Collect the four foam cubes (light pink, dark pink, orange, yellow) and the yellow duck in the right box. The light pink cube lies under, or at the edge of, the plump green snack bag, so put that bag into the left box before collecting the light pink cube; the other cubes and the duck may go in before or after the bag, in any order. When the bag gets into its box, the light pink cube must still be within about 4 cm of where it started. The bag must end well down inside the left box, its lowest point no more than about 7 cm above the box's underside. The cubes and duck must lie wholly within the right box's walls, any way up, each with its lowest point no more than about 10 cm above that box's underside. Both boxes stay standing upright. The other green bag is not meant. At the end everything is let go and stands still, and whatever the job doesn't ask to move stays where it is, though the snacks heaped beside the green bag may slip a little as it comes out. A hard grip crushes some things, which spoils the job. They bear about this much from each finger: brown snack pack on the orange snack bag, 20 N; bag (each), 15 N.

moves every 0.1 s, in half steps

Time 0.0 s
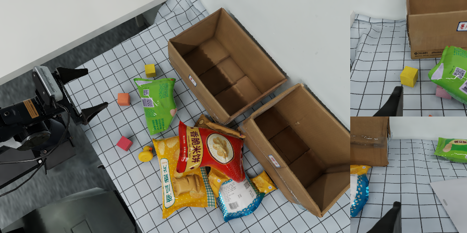C575 R529631172584537539545493411100 L449637307578537550553505415101

R501476514500492504500 L502496501495498501500
R502452532499486506500 L501494503489496503500
R509420561498476511493 L504488505484494504500
R516400584496470511493 L506482506479492504500
R521396610495466513491 L508480510472488504493
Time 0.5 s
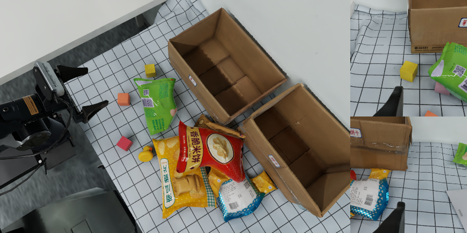C575 R530619182575544550557495418093 L450636308575544550555501416099

R526402626495464513494 L512480512466486506493
R524420641495466513493 L519482516464482507492
R523434648494468510495 L521482519461480507495
R514454654492470509494 L525486524461478507494
R508466660493470508495 L529488526460476509500
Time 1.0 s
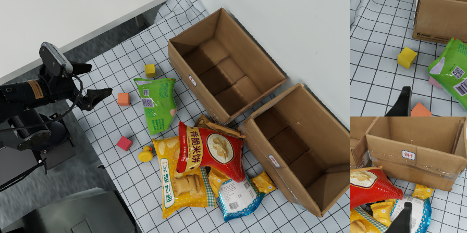C575 R533605211555554563576498435082 L453633311565561545566484426088

R497480663493472508494 L533494531462476510494
R488492662493472508500 L535500535463474511495
R477506663494474506494 L537506536465474512493
R469518660493474505500 L538512538465472512495
R456526655494476506495 L540518539467474513494
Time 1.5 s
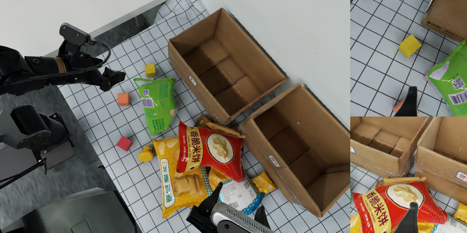C575 R529608245538563567587499452074 L461633319552577538579474445077

R449532651495476504500 L541524540468472516500
R439544643495478504495 L540532542468472516494
R434550637494478503500 L539538544469470514495
R424558629495478501495 L536544542472470516494
R418564624495478501500 L534546541473470514500
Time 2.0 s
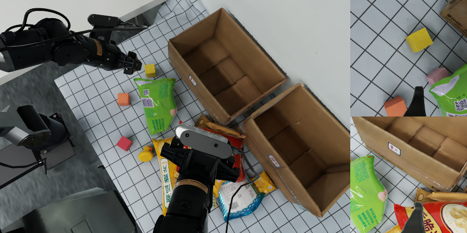C575 R516618270525569568594501465067 L468641326536589528590474466069

R411570612495478501500 L532550537475470515495
R407574608495478501500 L529554538477472516500
R401578597495480501494 L525558536479472516495
R398582591496480502494 L522562534479472516500
R394588579496480502495 L519562532481472517495
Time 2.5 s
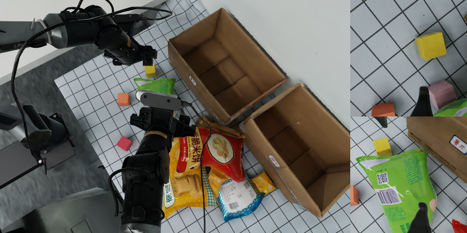C575 R494638293512574566598501481060 L475654334520596518598482490061

R391592571496480500500 L516562528484474516500
R387594562496482500500 L512556523486478515500
R385596553496482500500 L508552521487480514500
R386598544496482500494 L504544516488482512500
R387600536496482500494 L502540513491484511500
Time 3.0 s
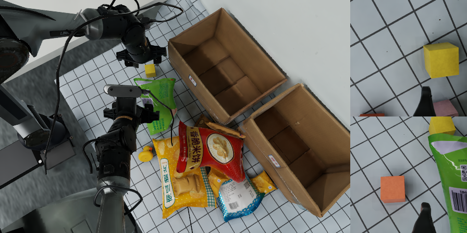C575 R473657302504578563600501493056 L478665338510599512599489505058

R403588524497484501500 L501530510493488508495
R415574518498486499500 L499524509496492507495
R442548512500490500500 L499518506497494505500
R461528512503494499500 L499514506497494505500
R481510509 L498508503498496503500
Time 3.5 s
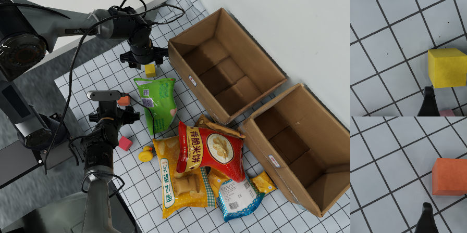C575 R456674304498580560600501501054 L479670340506599509599493511054

R492500509 L498504503
R497494510 L496502502
R497494510
R498494508
R499496509
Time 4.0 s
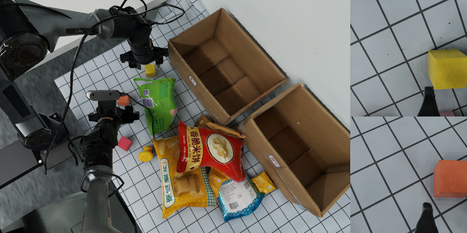C575 R456674305498580560600501501054 L479670340506599509599493511054

R499498506
R500498504
hold
hold
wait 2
R503516518500502500500 L501522503499496502500
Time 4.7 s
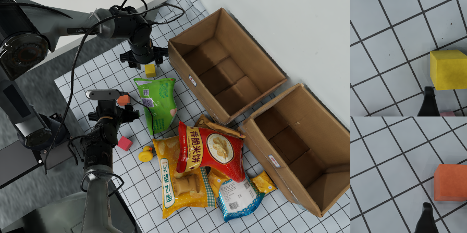C575 R456673305498579561600501502054 L478670340505600509599494512054

R506532538500504500500 L501544503499494502500
R505546542 L501558505499494502500
R508554535494504499500 L505560507
R509542519493504500500 L506546506
R512526507493504500500 L504532505
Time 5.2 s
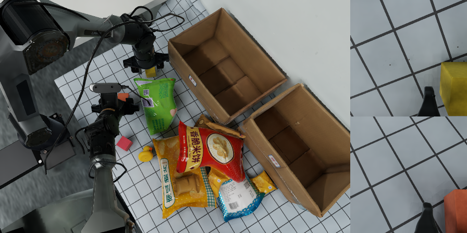C575 R455681314499578563600501501054 L478680341501600507599498515054

R511512502 L503520502
R510506499 L502512501
R510506499 L500510500
R510508499 L501508498
R509506496497500501493 L501506498501500498493
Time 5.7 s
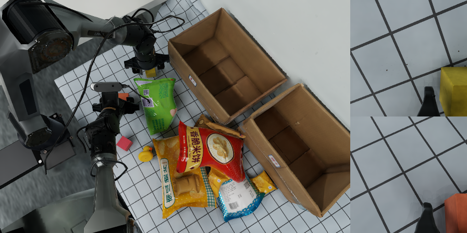C575 R455682315499578562600501500054 L478682341502600507599497515054

R510506494497500501493 L499506497501500498493
R510506494497502501486 L499504497501500498486
R508500498497502501486 L501504498501500498486
R505498499497500501486 L500504500501500498486
R504498498497500501486 L500502500501500498486
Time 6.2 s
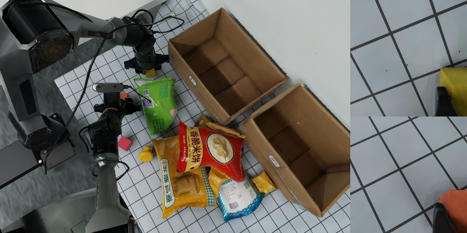C575 R456683314499579562600501500035 L478683341502600508599497516034

R501498498500500500486 L498502499501500498486
R501498498500502500493 L500502500500500500493
R501498498500502500493 L500502500500500500493
R501498498500500500493 L500502500500500500493
hold
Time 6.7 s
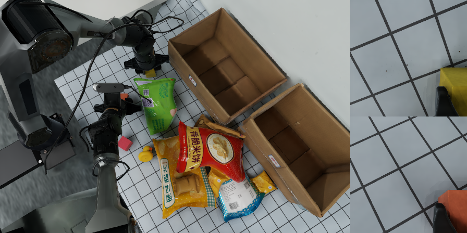C575 R456683314499579561600502500035 L478683341503600508599496515034

hold
hold
hold
R501474491 L500490500
R501448478500500500490 L498478499
R516408472502504504490 L498462496
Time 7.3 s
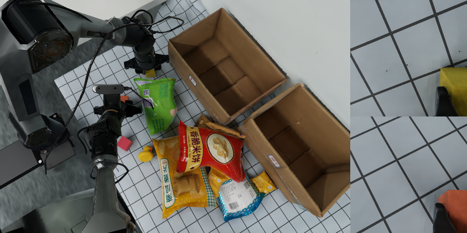C575 R457679311499581559600501500035 L478682341503600508599496515034

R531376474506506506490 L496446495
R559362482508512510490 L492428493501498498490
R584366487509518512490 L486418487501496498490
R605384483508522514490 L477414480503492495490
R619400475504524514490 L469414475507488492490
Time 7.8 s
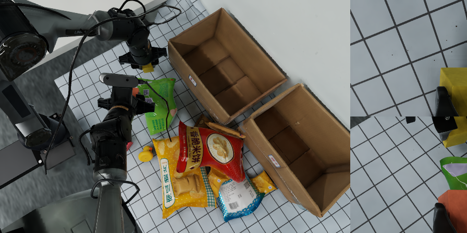C575 R472651307501577564599508489035 L477670340506599511598492517034

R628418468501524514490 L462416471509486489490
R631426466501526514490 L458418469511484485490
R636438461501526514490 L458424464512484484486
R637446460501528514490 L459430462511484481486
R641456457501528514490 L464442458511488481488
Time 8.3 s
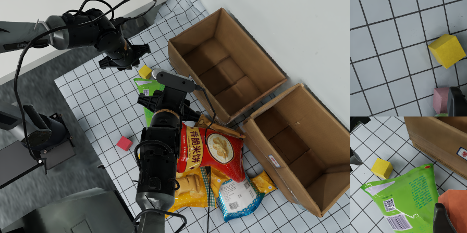C575 R502636300508576565594517469035 L468656332514597519594481528011

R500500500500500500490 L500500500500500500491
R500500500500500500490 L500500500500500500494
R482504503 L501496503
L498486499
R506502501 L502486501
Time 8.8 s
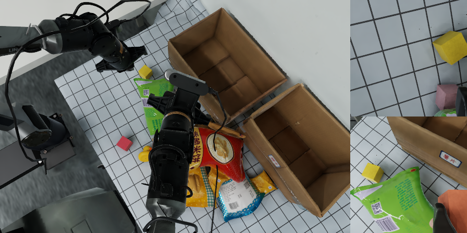C575 R504635299509576564593517467035 L467656331514597519594481529000

L502486501
L502486501
L502490501
L500494500
L500496500
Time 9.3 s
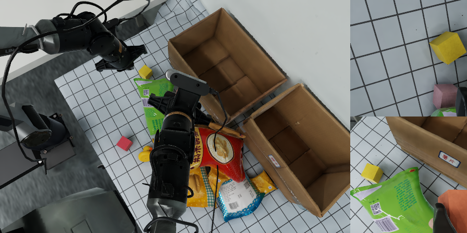C575 R505635299509576564593518467035 L467655331515597520593479529000

hold
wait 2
R528494491499506502490 L502502501499506502506
R556488479497512505490 L502504504499512502506
R598480460494522510490 L506508506500518504509
R626472446493528512490 L506514506497522505507
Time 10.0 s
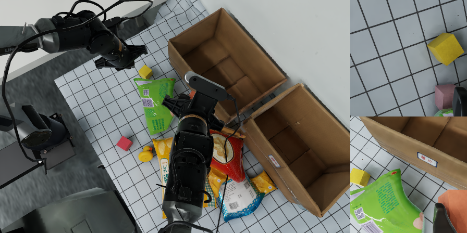C575 R515635295511578561588521458035 L468655332516597520596480520006

R643466438495532513490 L506520506496528507508
R649466436495532513490 L508526507495534509506
R647470438496532514490 L508528510495538509510
R646474437498530515490 L508528510495540509508
R645484439500530516490 L508528510494542506511
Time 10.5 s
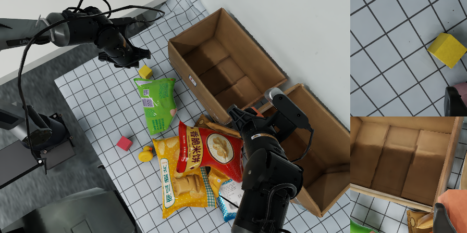C575 R548628283518581556571529436035 L469659334515598514599486494021

R645494439498528515490 L508528510494542506508
R644506440500526516490 L509530508495542504510
R640512443501524514490 L509530508495542504507
R616542461502518513490 L510530511496542502511
R594568478498512511490 L512528512496542502508
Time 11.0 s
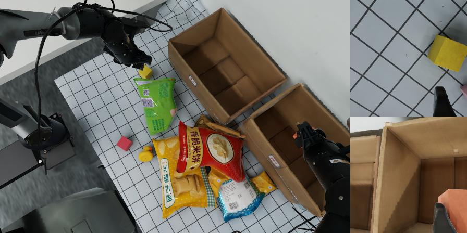C575 R579631272521581554553537424035 L470663336515599507593488464038

R561610506498504508490 L512526512497540501510
R537640524495498509490 L512526512498540499507
R525652536495496504490 L508524510498536499508
R525650540 L509522508498530499505
R524620542503498495490 L509520508498524499505
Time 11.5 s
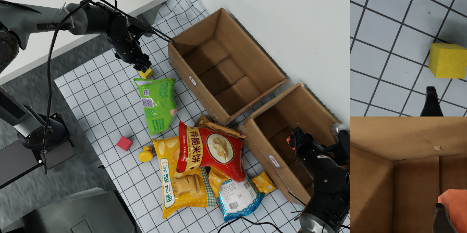C575 R587658274517584551550537421035 L471667338516599501580488442051

R523592544508498491490 L509518508499518497500
R520560542509496489490 L506514506499512497500
R516540540510496487490 L506512506499508497500
R506518529507496492490 L506510506
R500504521506496494490 L506508506
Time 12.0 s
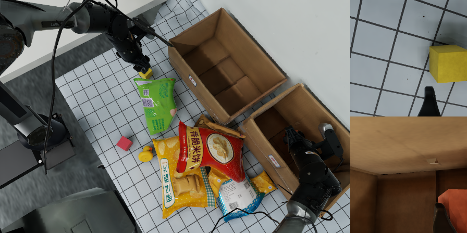C575 R592674279522581554551538423035 L472669338516599499573487433053

R495494516502496497516 L506506506
R493494512502496497516 L507506504
R492496509501496498511 L505506503
R489500507 L503504502
R490496508
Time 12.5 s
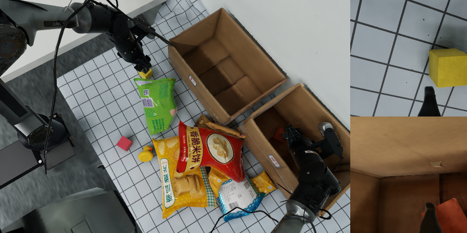C575 R592674281522581555552538424049 L472669339517598499574486434053

R494496506
R498496503
hold
hold
hold
hold
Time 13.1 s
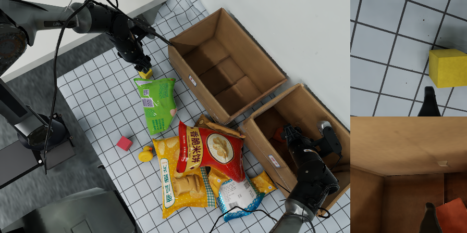C575 R592674281522580555553538424049 L472669339517598499574486434053

hold
hold
hold
hold
hold
R489480484495500504500 L503522499
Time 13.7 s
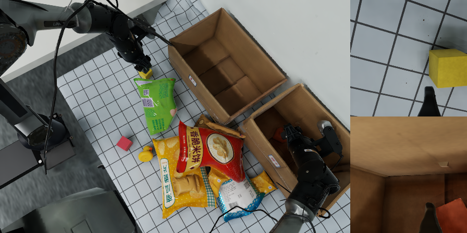C575 R591673281521581555553538424049 L472670339518598499574486434053

R478458471490500508500 L505544499
R471420462490500508500 L506560497
R471386462494500506500 L506566494
R475362460499502502500 L505554491
R476352458 L503540490
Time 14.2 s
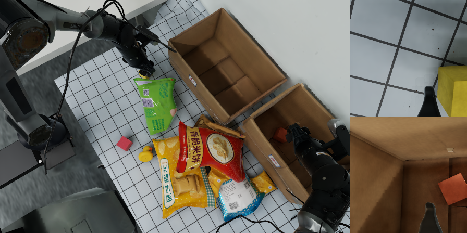C575 R585656277517583553553538424049 L474680340518598500575486435053

R468358456501504498500 L501524491
R461368456 L499514490
R432408465493500500500 L497510489
R406440475488498505500 L497510489
R373484488482494508500 L497508489498504503493
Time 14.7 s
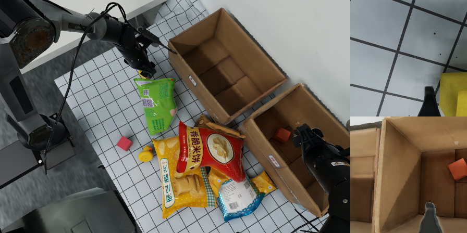C575 R575629270518583553553537424049 L475682340518598500575486435053

R349510497478492510500 L495506488498504503493
R339522501479490508500 L495504488497504501486
R339526501480490507500 L496504491499504502486
R344524501482488503500 L496504491499504502486
R350522503484486500500 L495504493499502502486
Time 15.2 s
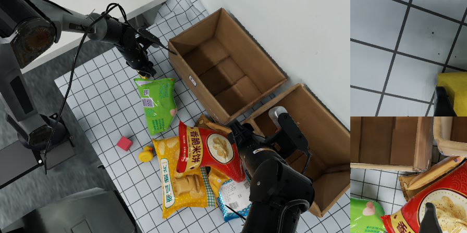C575 R541632271507590542559530425049 L475683340518598500574486434036

R352524504486484496500 L495504493499502502486
R352528504487484495500 L495502493499502502493
R352534504488484493500 L495502493499502502493
R354540505488482493500 L497502494497500501493
R356548504489482491500 L497502494
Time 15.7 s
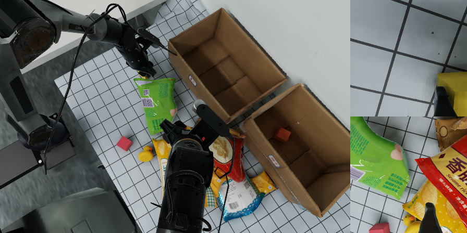C575 R507637273503594533570521432049 L475683340518598500574486434036

R361554504489482491500 L496502495
R365570502487482490500 L496502495
R367584501485482489500 L498502496
R373596500486484487500
R376602502487486486500
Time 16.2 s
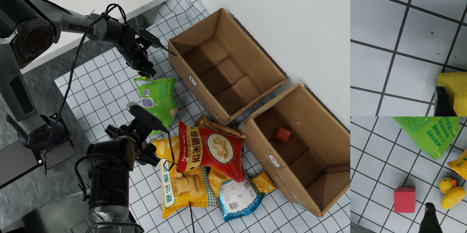C575 R477650273504597525581511442049 L475683340519598500573486433036

R393598505492488486500
R408594507495490485500
R437576505497494489500
R459558506498496492500
R484534507
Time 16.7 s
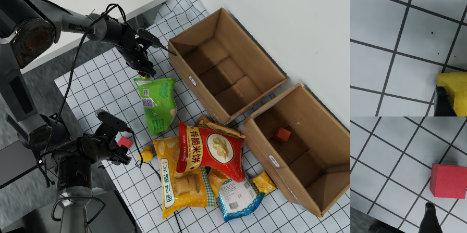C575 R457668272510598519586501450049 L475683340519598500573486434036

R499516506
R504508505
R506506506
R507506504
R507506504
R505506503
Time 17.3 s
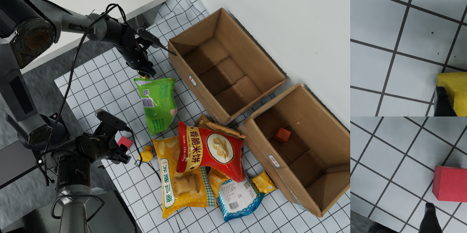C575 R457669273511597520586500449049 L475683340519598500574486434036

R504506500
hold
hold
hold
hold
R503526502500506500500
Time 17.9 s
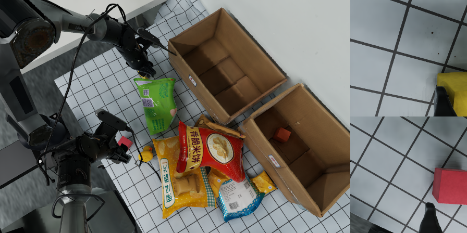C575 R457670273511597520586501449049 L475683340519598500574486434036

R509550505501512498500
R511566509499510497500
R513570510498508499500
R510550511
R509526512
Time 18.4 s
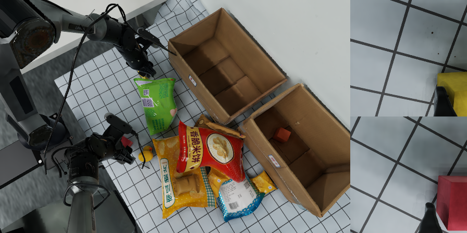C575 R458682273514597518584498445049 L475683340519598500574486434036

R506506513
R505498512
R504498509
R505500507
R505500507502500501493
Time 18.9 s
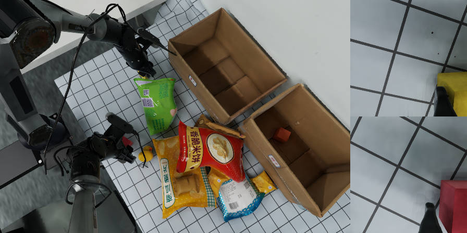C575 R458683274513597519583499445048 L475683340519598500574486434036

R505498507502500501493
R505496507503500499486
R506496506502502501486
R506498506500502500486
R504498505500500500486
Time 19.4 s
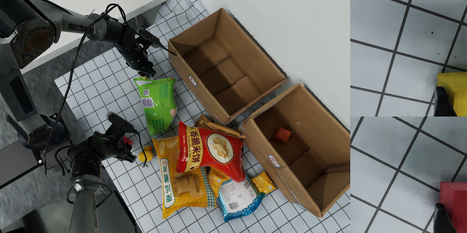C575 R459683275513597519583500445034 L475683340519598500574486434036

R502498504500500500493
R501498498500500500493
R501498498500500500493
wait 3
R499474495 L498488499
R498446492 L496476500
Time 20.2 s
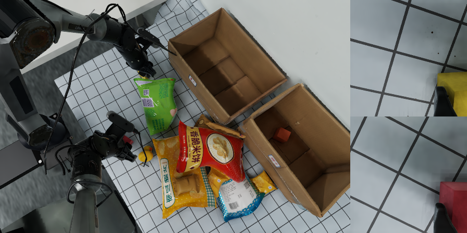C575 R459682276513597520583500444034 L474683339518598499574486434036

R513408489502502501490 L494458499
R529382489 L497440505
R562378492505504503490 L503416515511500493490
R590382497509506505490 L504402521518498490490
R610392497510510503490 L501396519523498484490
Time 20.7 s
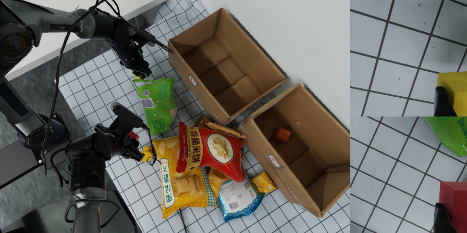C575 R470659276513596525581504442034 L472672335518598496574485434036

R620400496510510503490 L497394512527496481490
R625410492511510502490 L495394509530496476490
R627416489511512502490 L494394506532494473490
R633426487509512501490 L495400501532494473490
R635432486510512499490 L498406496532496473490
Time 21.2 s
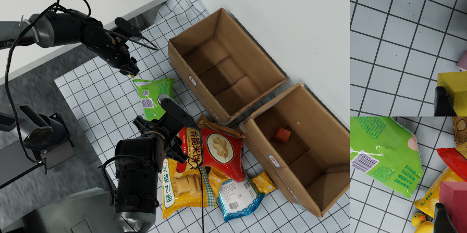C575 R498641276515594531575510434034 L467656330528596508574484434036

R638440486508514498490 L501420494532496473490
R640440487511514497490 L505432491530498473490
R644446487511514497490 L508452486525500477490
R644450487511514497490 L510464483520502482490
R647458486509514496490 L511482477514504485490
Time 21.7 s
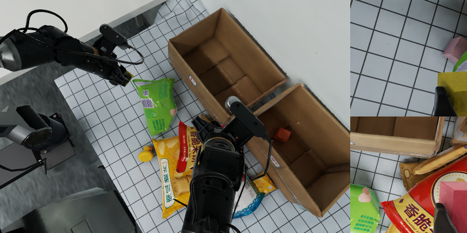C575 R530631273521591535566513426034 L463651321535592515572483432036

R648470485507514495490 L513494473512508488490
R647486482506512494490 L514510469506510494490
R647494482506512494490 L517520466502512497490
R647496482507510492490 L518528464500512500490
R649496483508510491490 L521536464499514502490
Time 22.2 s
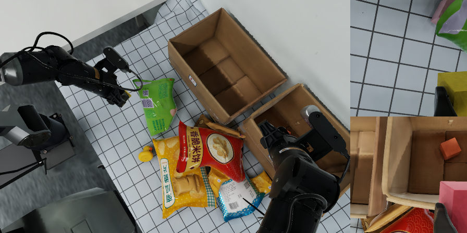C575 R563628269531588537559513420034 L461660309531595506565483426036

R643510486508506491490 L521540464497514505490
R634524488507506492490 L521540464498516508490
R608560498 L523540465498516508490
R582592506498500499490 L523542465499516506490
R554622518496498502490 L525542477501514503490
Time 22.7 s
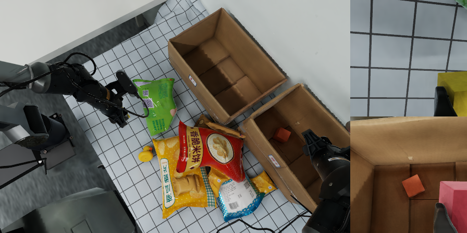C575 R588640266535586536555512417034 L459672296517598494558485420036

R538638527498496503490 L529540487501508498490
R531638530 L532536500504504493490
R529632529502498501490 L533532508506504490490
R533604526506498497490 L533524515509504489490
R536580526507498495490 L534520517510504487490
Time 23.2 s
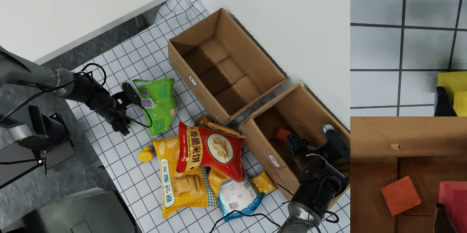C575 R594670269532589533555511417034 L458681292512599490556485419036

R535550523510500492490 L533512519512504488490
R531534523511500493490 L532508521512504488490
R518514517509500493490 L529500522511502490490
R511500513507498495490 L531496523511502490490
R506492510506498497516 L529496522511500490517
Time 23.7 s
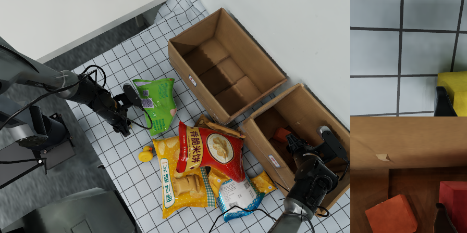C575 R598677271535586536556512418036 L459683292513599490555484418038

R504492509504498498516 L529496522511500490517
R502494508504500498511 L531496523511502490510
R500494507 L531492523512500488500
R500498504 L528492519509500489500
R500498504 L522492513505500491500
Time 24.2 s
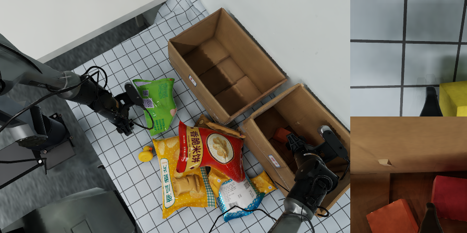C575 R599676271536586537556512418049 L461683294515599493555486417051

R498496503 L516494509
R498496503 L509496505
R498496503 L503498502
R498496503
R499496502
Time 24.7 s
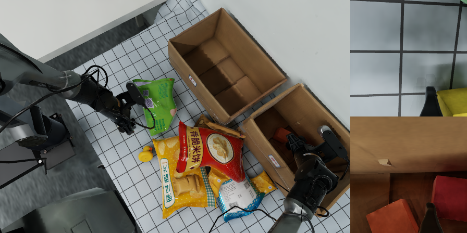C575 R599677271536586537556512418049 L462683295517598494554486417051

R499496502
R498498503
hold
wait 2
R487478495496500502500 L497482501498498499500
R475456488494500506500 L495464501496496500500
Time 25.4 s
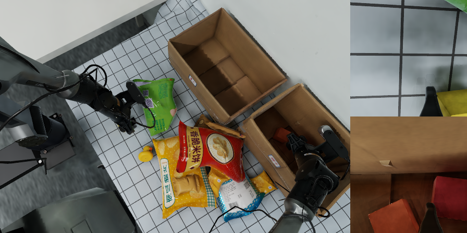C575 R598674271536586537556512418049 L463681295519598495554485417051

R464414482494500506500 L486444504491476499506
R460386481495498504500 L476434505487460502506
R460366481499498502500 L473438510480432502512
R461358480501500498500 L472448512474414501509
R453362477501500498500 L474460513469404498513
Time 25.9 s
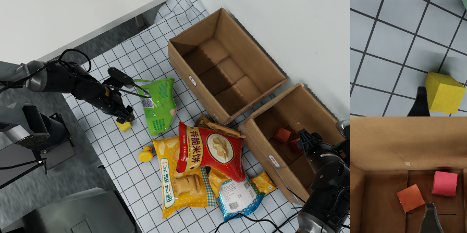C575 R592647269536585538556513418049 L460668299525597494581476447067

R447368476501498498500 L477466512468402495509
R423400478495492501500 L481472509465402493512
R403428480489486503500 L478476506462400494508
R373470484482478503500 L480482502457402494511
R354498484479472504500 L484484500455402494508
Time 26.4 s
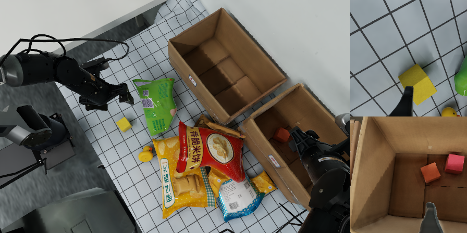C575 R573627266531586539563512423049 L458662304536593495592465518086

R344512485477468503505 L489488498450404494509
R347514489480464498505 L494490499446406494506
R349510488482462494500 L499494497442408496507
R351510489485460494500 L505496496439410497505
R353514490488456493500 L512502495433414500505
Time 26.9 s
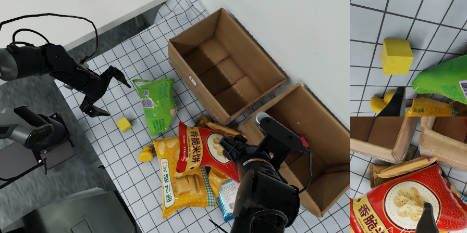C575 R542629264522591536578506438053 L458659306544589493561476576097

R353518490488454493500 L518504497428416500500
R354528491486452492505 L527506497426418500500
R354536491487452490505 L530508497423420501500
R358550493485452489500 L535510495419424504500
R362560494484450491500 L540512495418426505500
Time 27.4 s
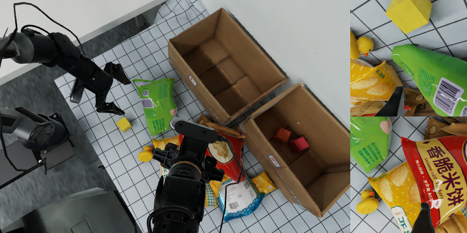C575 R509634263513593534594499467057 L462661308552583480506520598100

R372578497483452490500 L542512495415428506500
R381592498480452491500 L542512495414428508500
R396618499477456489500 L542512495414432508500
R408634499472458488500 L542510495416434509500
R429636498473466487500 L535506495426446508500
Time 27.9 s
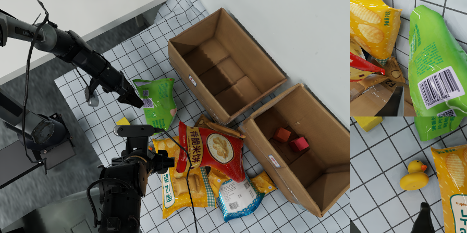C575 R482654263507597523600492501057 L471665309561571466457567561100

R446628501477470489500 L531504495436454507500
R468596507484480491500 L523500493452468502500
R482570508490484494500 L517498491465478500500
R494540506494490494500 L512496491478488499500
R501522503498494496500 L508496491484494500500
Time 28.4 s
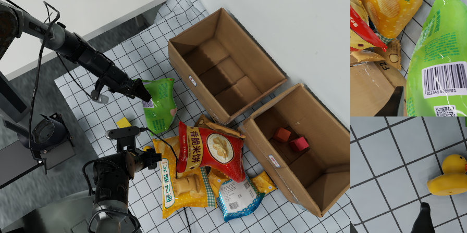C575 R475670263508599515599490512057 L474666309566565463445576536100

R503512502498496496500 L506494490488498497500
R503510502 L504494489488500497500
R504510500498496496500 L503496488489500498500
R504510498498496496500 L503496488489500498500
R504510498 L503496490492500498500
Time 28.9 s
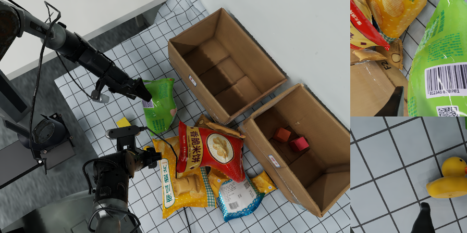C575 R476670264509598515599489513057 L475666309567564462445577533100

R502506497 L502498492494500499500
R501504498 L500498496
hold
hold
hold
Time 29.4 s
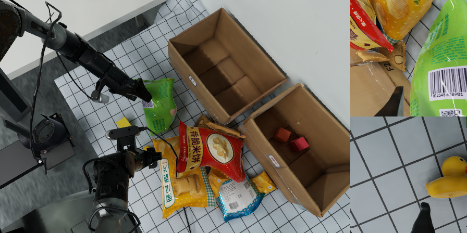C575 R476671263509598515598488514057 L475666308567563460445578531100

hold
R501524503
R502548508
R502564513
R505568515
R506546513
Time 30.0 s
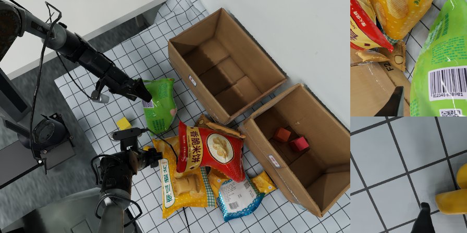C575 R476682264510599513598488516057 L475666308567563460445578531100

R504526514
R503510511
R504504509
R504500509
R504500509
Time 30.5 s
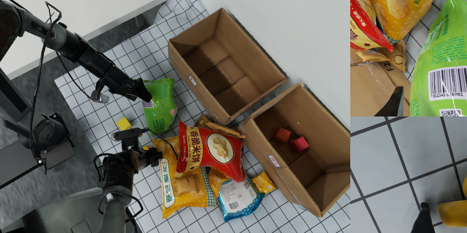C575 R476684265510599514598488517057 L475666308567563460445578531100

R503500506502504501493
R503500506502504501493
R503498506502504501486
R504498505502504501486
R505498503502504501486
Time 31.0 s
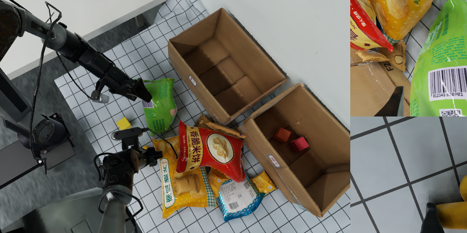C575 R476685265510599514598488516048 L475666308567563460445578531100

R503498502502504501493
R503498502502504501493
R502498501500502500493
hold
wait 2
R499470497500500500507
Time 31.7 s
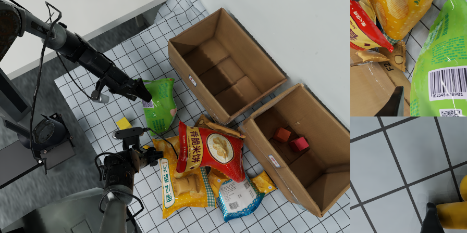C575 R476685265510599514598488514048 L475666308567563460445578531100

R497442494
R504394500507504504500
R511360509512508507500
R535346523520514514500
R554348531524520519500
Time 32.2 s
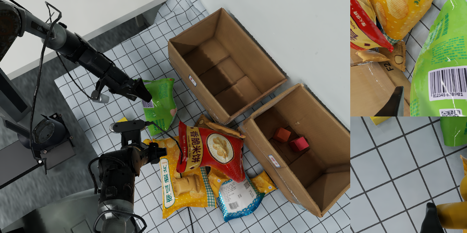C575 R479665268508598520599490509048 L475666308567563460445578531100

R581362531525526521500 L515516490
R600374526523530520500 L532530481500498500500
R620394517519532518500 L539538477
R630408511518532517500 L538540478
R640426503515532518500 L532538481
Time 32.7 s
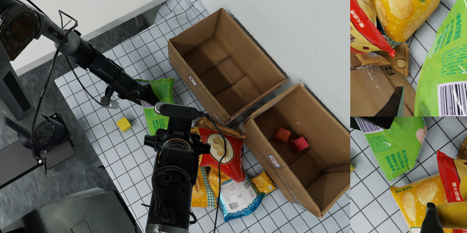C575 R505640274503593536598504482048 L481670305568561460446579530100

R643438500515532518500 L526536483
R648452496516532516500 L515528490503498502495
R649464495514530515500 L506520494503500502495
R651480491513528514500 L499516497503500502494
R652488489513526514500 L498516496502500504494
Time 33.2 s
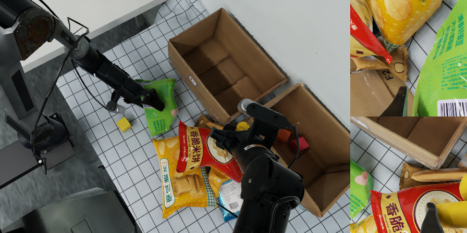C575 R539631274504589545589517458048 L484674303569561461446579530092

R652490489515522511500 L498516496502500504494
R651490491518520508500 L498514496502500504494
R650492493520518505500 L498514496502500504494
R650492493524516502500 L498514496501500503494
R626518495519512504500 L498512496501502503494
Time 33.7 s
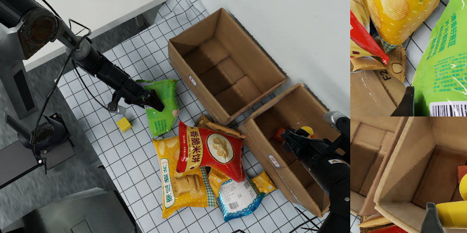C575 R571630272510583555581525447048 L484675303569562461446579529083

R604542496514508504500 L497510498501502503494
R563588500502502508500 L497508498503500502494
R531622502495498513500 L497506498503500502494
R507646504488496516500 L497506498503502502494
R499654506486496515500 L497506498501502503494
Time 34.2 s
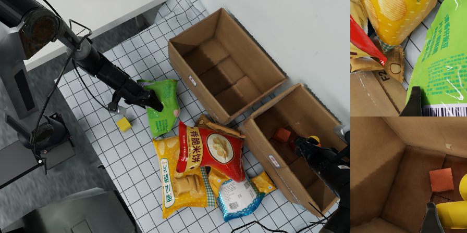C575 R587653270507584553575531442048 L484675303568562462446578530073

R500634507491496511500 L497504498501500503494
R503612506494496506500 L497504498501500503494
R507576509 L497502498499500502494
R510552511 L497500501500500500494
R507524511 L499500502500500500494
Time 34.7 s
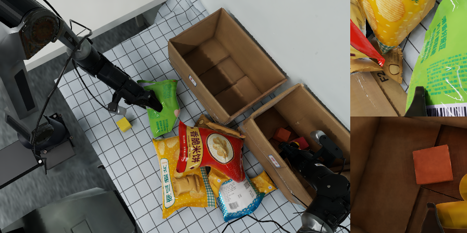C575 R587674270502587549574532441048 L484676303568563462445578531068

R506504510 L499500502500500500494
R504494509504498498516 L499500502500500500494
R502492508504498498516 L500500500500500500494
R498496503502498501509 L498500499500500500507
R495500501
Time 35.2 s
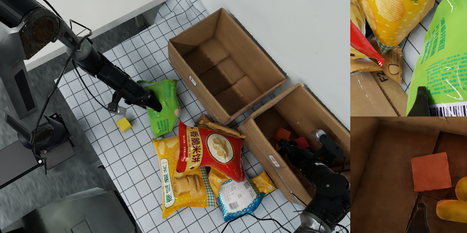C575 R588675271503586550575531441062 L484676303568563462445578531065

R495500501
hold
hold
hold
hold
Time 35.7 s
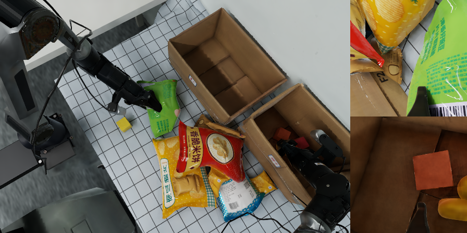C575 R588675271502586550575532442062 L484676303568563462445578531065

hold
hold
R496480500 L492484502
R492460498 L486468504496498502500
R488426497503500499500 L484446507503504499500
R489394498505500496500 L486430508510510494500
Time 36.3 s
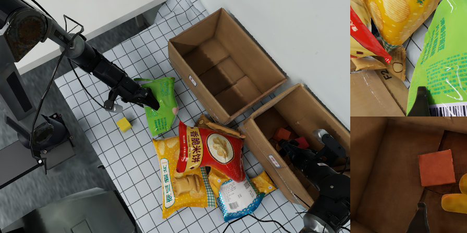C575 R587671270502587550575532442062 L482672304567563461445578531065

R492370502510500492500 L490422506523524488500
R492362502513500489500 L494418503532536481500
R490362501513500489500 L507412504542548476500
R488366500514500487500 L518408508550558474500
R471386502512498488500 L524408510556564475500
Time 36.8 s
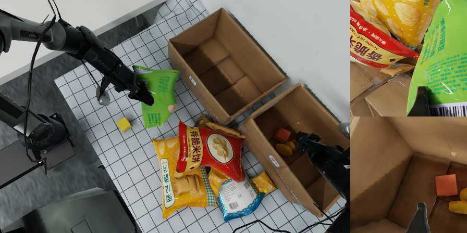C575 R585642271508581558578531446062 L482656306563566460468569565065

R455404502508494491500 L528408507559568479500
R430434508504488493500 L530412508559568482500
R408456515500482496500 L532414509560568484500
R382480519498476496500 L534416513561568487500
R371494519498472496500 L535418516562566490500
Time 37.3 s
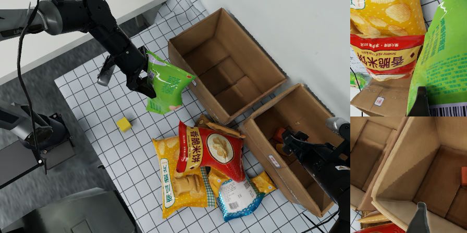C575 R569632271503581558584529454062 L488640309552577462513536592065

R367500517497470494500 L539420520563566495500
R367502517498470492500 L541424524565564496500
R367506517501468491500 L548430533566558499500
R367508517501468491500 L555440541564554501500
R370514517502466489500 L571446553569550501500
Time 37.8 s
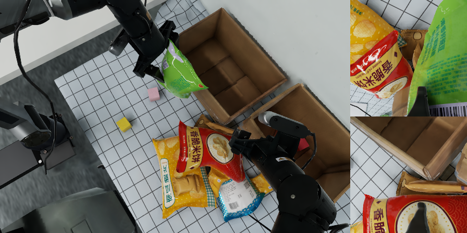C575 R542634274493583555593525474062 L499627316541589481552494585065

R370518517502466489500 L584446563573548501500
R370522517504466489500 L600448570578544502500
R372526518504466489500 L611450576581542504500
R374530517504464489500 L623462583582536506500
R374532517504464489500 L630472587584532507500
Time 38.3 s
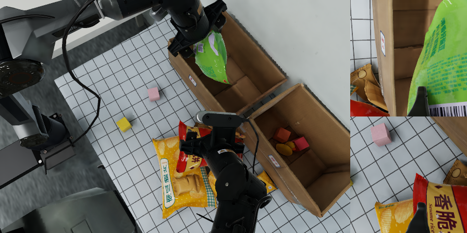C575 R515641277483584552598520500062 L522620330537591518576460551065

R377538516504464489500 L617502582575524511500
R378542519504464489500 L604526572564518514500
R380548518505464487496 L571566553544510519500
R383560517503466488500 L545596538530504524500
R384574516501466487500 L513608521514496524500
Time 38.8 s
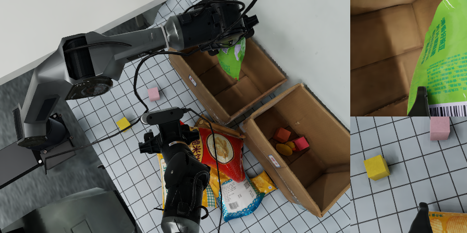C575 R490650281476584549596512526060 L537637341525587544588461528065

R386578517501466487500 L497610510506492522500
R390582517503468488500 L497588505501492514500
R397580518505468487500 L504570505501496505500
R413568521507474488500 L521562508
R427558522508478491500 L533560510503500490500
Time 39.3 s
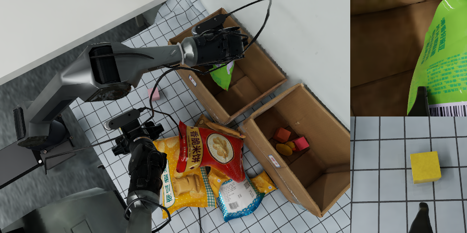C575 R470665283472586544588505546059 L535656342513589544590472532064

R448540518507484492500 L539548513504500489500
R461528514506488494500 L539534513505500487500
R478514510505494496500 L529510510504502489500
R489504507 L525494508504502489500
R494500506 L519494507502502492537
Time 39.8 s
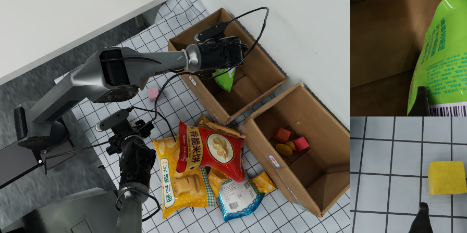C575 R463672285471586543585502553059 L539665343515588544590469532064

R494498506 L516494505504500493537
R495498504 L514490504504500493523
R495500504 L514484504502500492505
R496500502 L511486504503502495500
L510488503
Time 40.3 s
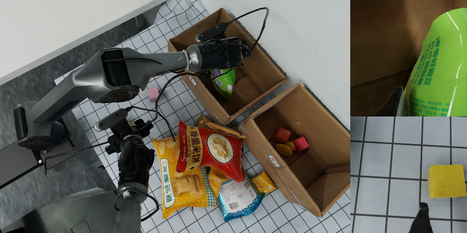C575 R463671285472585544585501553059 L540666344517588545589467532100

L505492503
L502494501
hold
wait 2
R494514506 L495476488
R487526514 L491452476
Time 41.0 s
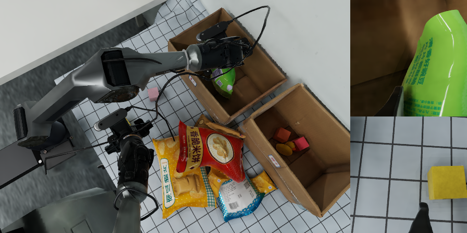C575 R463672286472585544584500553059 L541664344518587546589466531100

R482538519 L480420467
R479544525 L470400464
R483540525 L469402477499500502500
R486536524 L473412491500502500500
R493522517 L471412502499504497500
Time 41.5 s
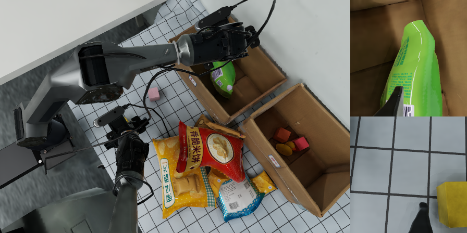C575 R459681290471585544584501554059 L539645340522585547588462529100

R496512511 L468402507500506493500
R499504506 L432414509498502499500
R500502504 L398434512495498509500
L386466510494498510500
R500500504 L389486507495498509500
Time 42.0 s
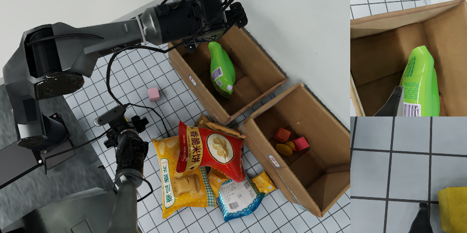C575 R458683291471585544584501554059 L524627342523585547588461528100

R500500504 L412498504
R498502503 L440500504498502496500
R499500502500498500493 L468502502
R499500502500498500493 L487502499
R500498500500500500486 L495502497
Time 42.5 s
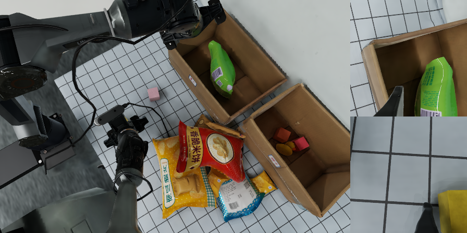C575 R458683292471585544584501554053 L514626343523585547588460528100

R502498501500500500486 L496504495
R500500500500500500486 L496504495
R500500500500500500486 L496504495
R500500500500500500486 L498504496
R501500498500500500486
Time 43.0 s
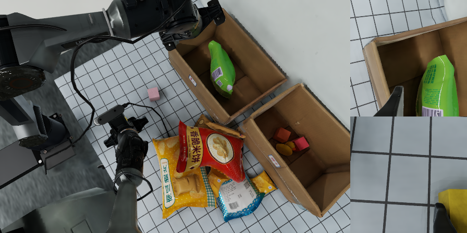C575 R458683292471585544584501554034 L514626343524585546588461528100

R501500498500500500493
R501500498500500500493
R501500498500500500493
hold
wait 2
R506476490
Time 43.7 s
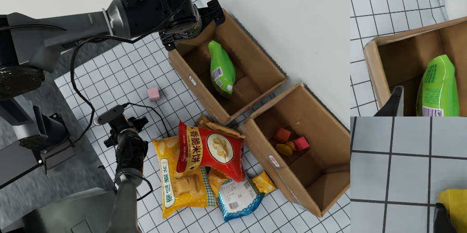C575 R458683291471585544584500554034 L513626343524586546588461528100

R513450482
R536414475500504500490
R561386475501508498490
R596382475500516496490
R619390475499520495490
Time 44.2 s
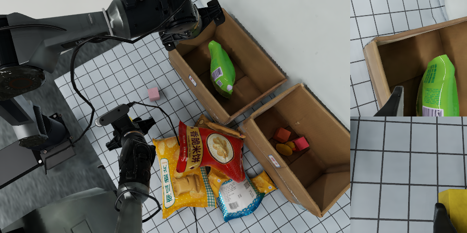C575 R468665287474585546586499550034 L513626343524586546588461528100

R632404473497524494490
R638412470498526492490
R640418466496528491490
R641420464497530489490
R644426464495532488490
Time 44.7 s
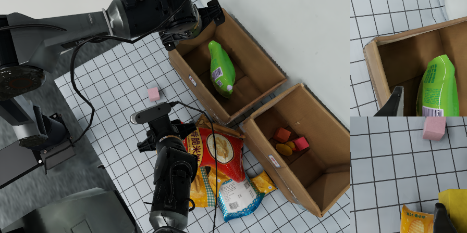C575 R496647282489587549594493534034 L513626343524586546588461528100

R647430463495534488490
R650434465496536486490
R653434464498536487490
R656438464497538485490
R658442460497540485490
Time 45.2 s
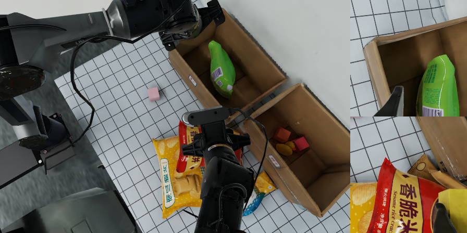C575 R523638276506588547598486513034 L513626343524586546588461528100

R659448458497542485490
R660454457495542485490
R661466455495544485490
R663478452492544486490
R662488449492546486490
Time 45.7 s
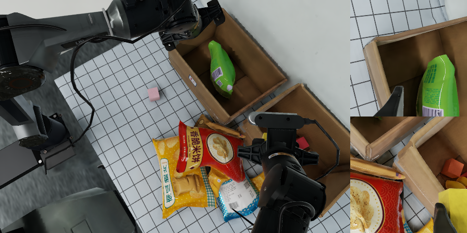C575 R559628268530587539595474484034 L513626343524586546588461528100

R662490449493546484490
R659498450496546484490
R657504450496544484490
R633532462495538488490
R610558470495532493490
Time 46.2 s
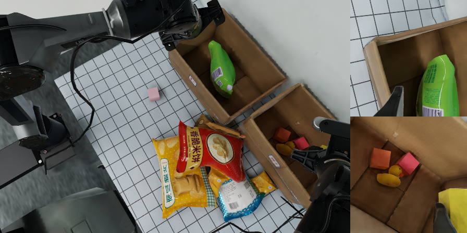C575 R589631260548584525584464460034 L513626343524586546588461528100

R575598486491522499490
R551626500489514503490
R534640509491508504490
R527642513494506503490
R528616519
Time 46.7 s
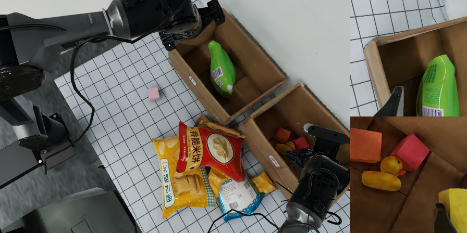C575 R596657260546587515583464457034 L513626343524586546588461528100

R531590523
R529558522506502494490
R526538520507502492490
R519516511506502494490
R515500506506502494490
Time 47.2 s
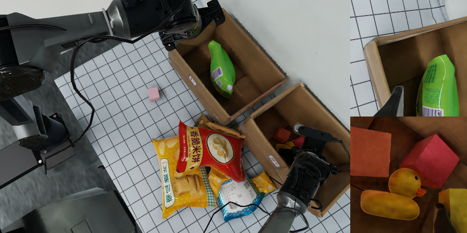C575 R599673263546587516583464457034 L513626343524586546588461528100

R511492504505502496517
R511490502503502495517
R510490499502504497510
R510490499
R507492500
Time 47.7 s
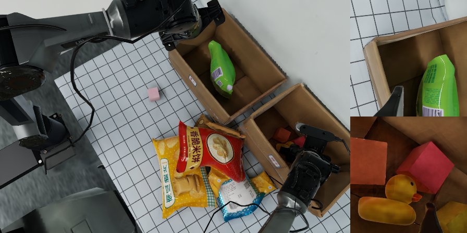C575 R600672265548586518582463456049 L513626343524586546588461528100

R505498496
R503504495
R500504496
R500504496
R500502496
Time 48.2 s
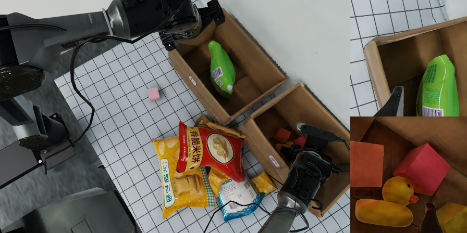C575 R601672265549586517581463455049 L513626343524586546588461528100

R499502497
hold
hold
hold
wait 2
R493476491497500501500
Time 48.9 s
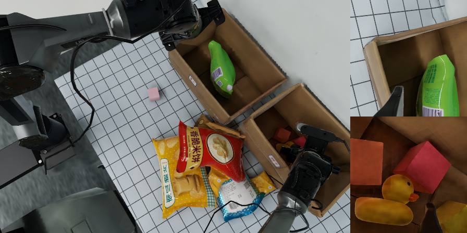C575 R601672264548586516581463455049 L513626343524586546588461528100

R484454484495500504500
R479408476497500501500
R479370476
R480344479507498495500
R481336477510498492500
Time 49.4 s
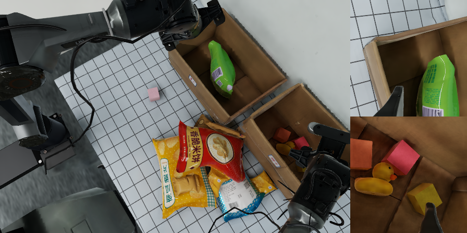C575 R598651260550585516580462454049 L513626343524586546588461528100

R466354483510494494500
R451374492509492496500
R418414510508484502500
R392446527507476509500
R361480551507468511500
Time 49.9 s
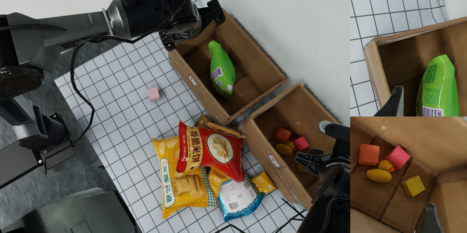C575 R586630258549584523583464457049 L513626343524586546588461528100

R346500565509464512500
R340512571511464513506
R342516572512464512506
R345520571514464513505
R346524572515464511500
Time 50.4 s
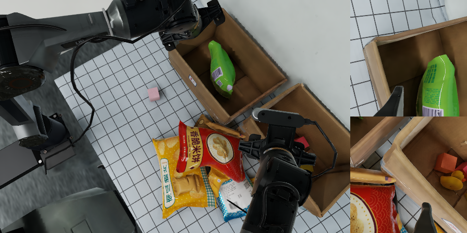C575 R556634271534587537594473476055 L513626343524586546588461528100

R349530572515466511500
R349534572515468511500
R351540573515470514500
R354544572515472514500
R358558572514474513500
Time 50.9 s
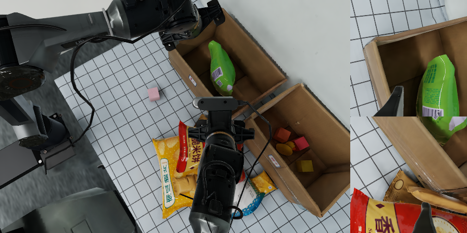C575 R527642285518585550598482494056 L513626343524586546588461528100

R361572572511474513500
R364580571511476513500
R367580573511478513500
R372578576515480511500
R375576580517482510500
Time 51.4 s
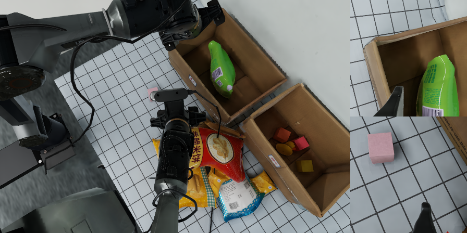C575 R501660299503583556599491508056 L513626343524586546588461528100

R388570573517486510500
R399566566517488510500
R426546552515492506500
R446530538513494505500
R467510525510496503500
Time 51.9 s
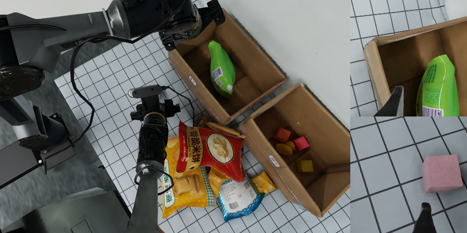C575 R485673308495579561599495514056 L513626343524586546588461528100

R482498515508498502500
R487492511
R490492508
R490494508
R490494508
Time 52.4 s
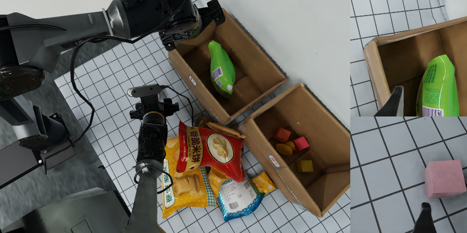C575 R484673309495578562599495514056 L513626343524586546588461528100

R491494507
R494496503
R495500501
hold
hold
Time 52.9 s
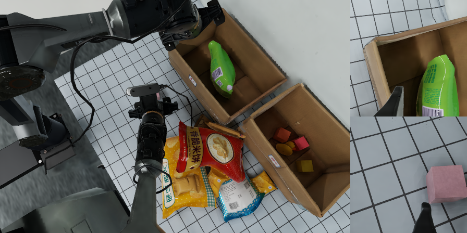C575 R484673310495577564599495515056 L513626343524586546588461528100

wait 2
R497520517500496500500
R494538534498492499500
R494552538497492501500
R494558534495496501500
R497544521
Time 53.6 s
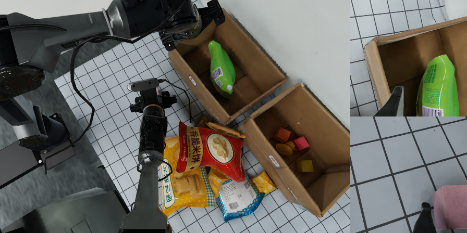C575 R482680318492576565598495518056 L513626343524586546588461528100

R498528511
R502512501
R503506499
R503504499
R502506497
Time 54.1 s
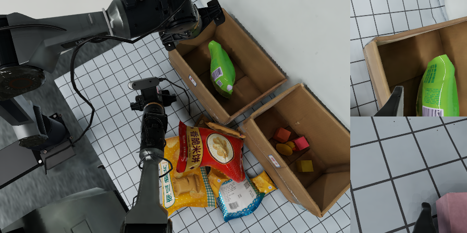C575 R482682319491576564598496518056 L513626343524586546588461528100

R503508495497500498493
R503506495497500498493
R503506495497500498486
R501506494497500498486
R501504494496500500486
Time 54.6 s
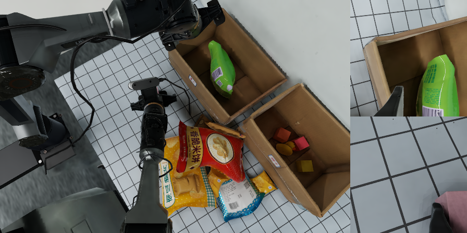C575 R482683319492576564598495518039 L513626343524586546588461528100

R500504496497500501486
R499502497497500501486
R499502497498500499486
R501502498498500499493
R501502498500500500493
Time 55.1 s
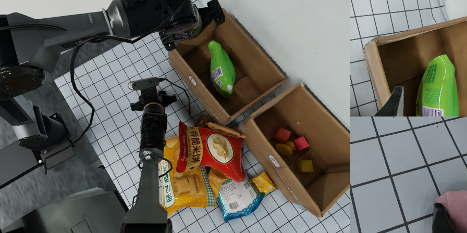C575 R482683319492577563598495518036 L513626343524586546588461528100

R501502498500500500493
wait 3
R503478488
R505452475
R522414462499502497490
R539378460504506498490
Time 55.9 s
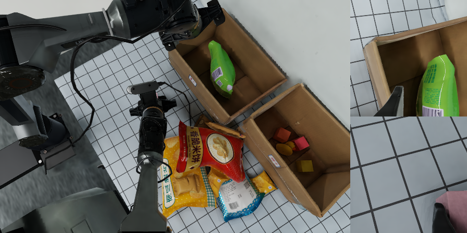C575 R483678312492580559598495519035 L513626343524586546588461528100

R574356465507512495490
R602356465507518492490
R618370460505522491490
R625384453502524489490
R628394447502524489490
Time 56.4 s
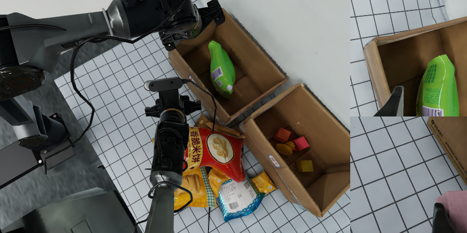C575 R502653304504579561599490507035 L513626343524586546588461528100

R629398446502526489490
R633406443502528489490
R637410441502530489490
R640420438500532488490
R644428436501534487490
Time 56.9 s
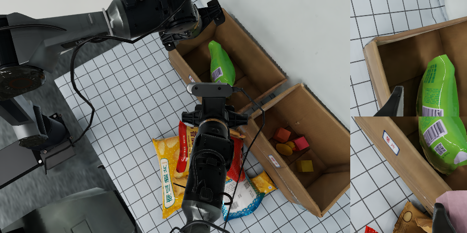C575 R526638294519579558598484490035 L513626343524586546588461528100

R646436433499536486490
R648440434499536486490
R649448432498538487490
R652450434500538488490
R653458432501540487490
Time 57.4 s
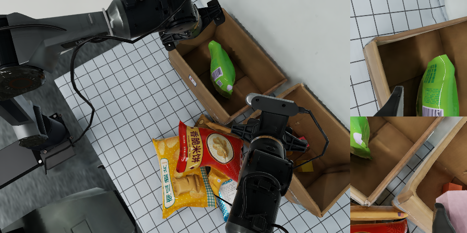C575 R558629278541578547590474464035 L513626343524586546588461528100

R656468431499540486490
R653490432497540489490
R652504431494538490490
R633532443492532493490
R612556455490528497490
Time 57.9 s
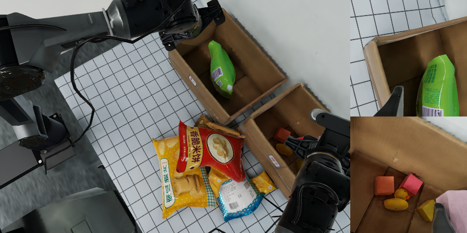C575 R588631265556577531576467445035 L513626343524586546588461528100

R581594476486518504490
R557622489484510507490
R540636498485504510490
R534638501485502510490
R535614504490502506490
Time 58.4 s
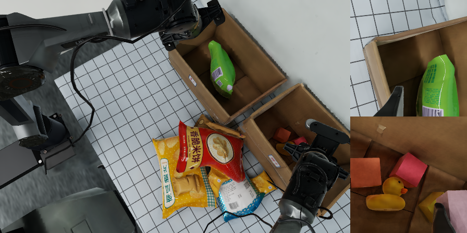C575 R596657264552583519575466444035 L513626343524586546588461528100

R534590506
R530558508
R529538510
R522514506
R515500502
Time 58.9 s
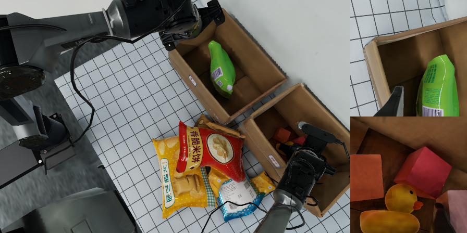C575 R600673265551585516576465445035 L513626343524586546588461528100

R510492499504500500517
R509488501505500499517
R509488501504500498510
R511484502
R510482503
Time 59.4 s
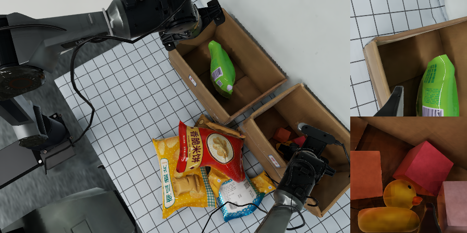C575 R601674264550585516576466445050 L513626343524586546588461528100

R508482502
R505486503
R502492504
hold
R498506499
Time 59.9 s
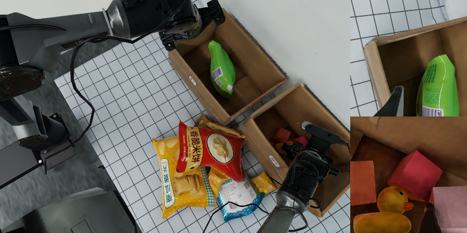C575 R602671265552584518575465444050 L513626343524586546588461528100

R498506499
R498504499
R498504499
R498504499
R498504499
R498504499
R498504499
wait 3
R490480494
R481458489
R477414491502500497500
R480374498510500492500
R484348500515500486500
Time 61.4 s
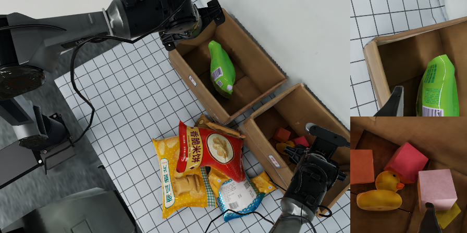C575 R598660262551584517575466444050 L513626343524586546588461528100

R479342500516500484500
R474346494519500483500
R466352487519500483500
R457378475515500486514
R450400464513500489514
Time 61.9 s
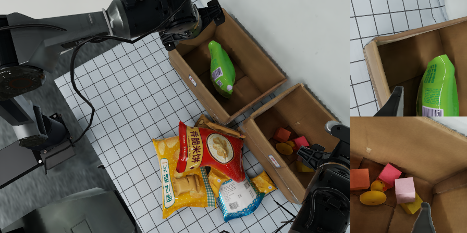C575 R593633259558578525572465440057 L513626343524586546588461528100

R456436465510500492513
R465462473507500492507
R479478488505498496500
R489486498
R495488504
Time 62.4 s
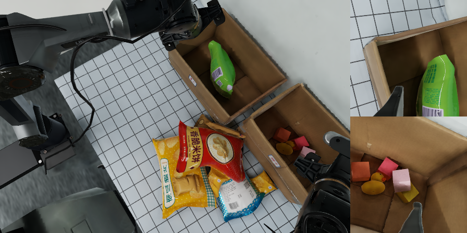C575 R587625253560575527571465439069 L513626343524586546588461528100

R497490505
R497490505
R497490505
R496492502
R496496502
R498498503
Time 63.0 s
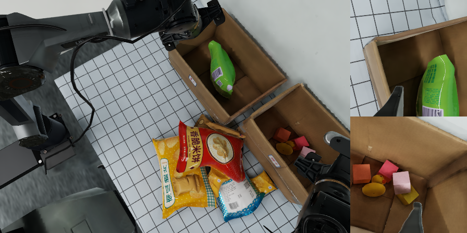C575 R587624253561574528571465439069 L513626343524586546588461528100

hold
hold
hold
hold
hold
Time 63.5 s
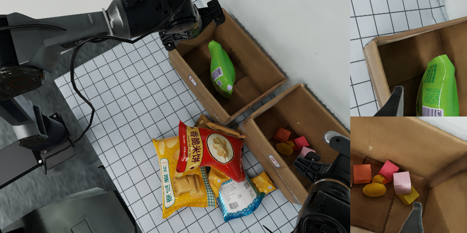C575 R587624253560574528571465439069 L513626343524586546588461528100

hold
hold
hold
hold
hold
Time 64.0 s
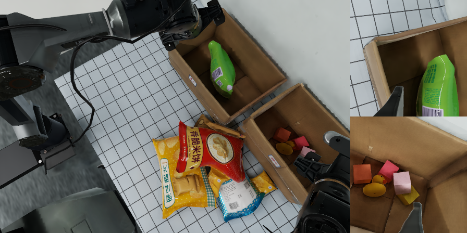C575 R587624253560574528571465439069 L513626343524586546588461528100

hold
hold
hold
hold
hold
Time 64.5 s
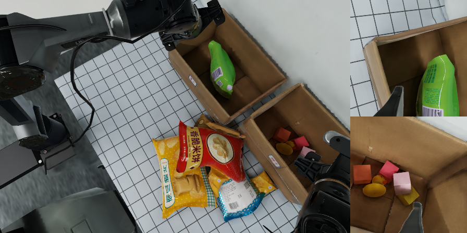C575 R587624254561574529571465439069 L513626343524586546588461528100

done
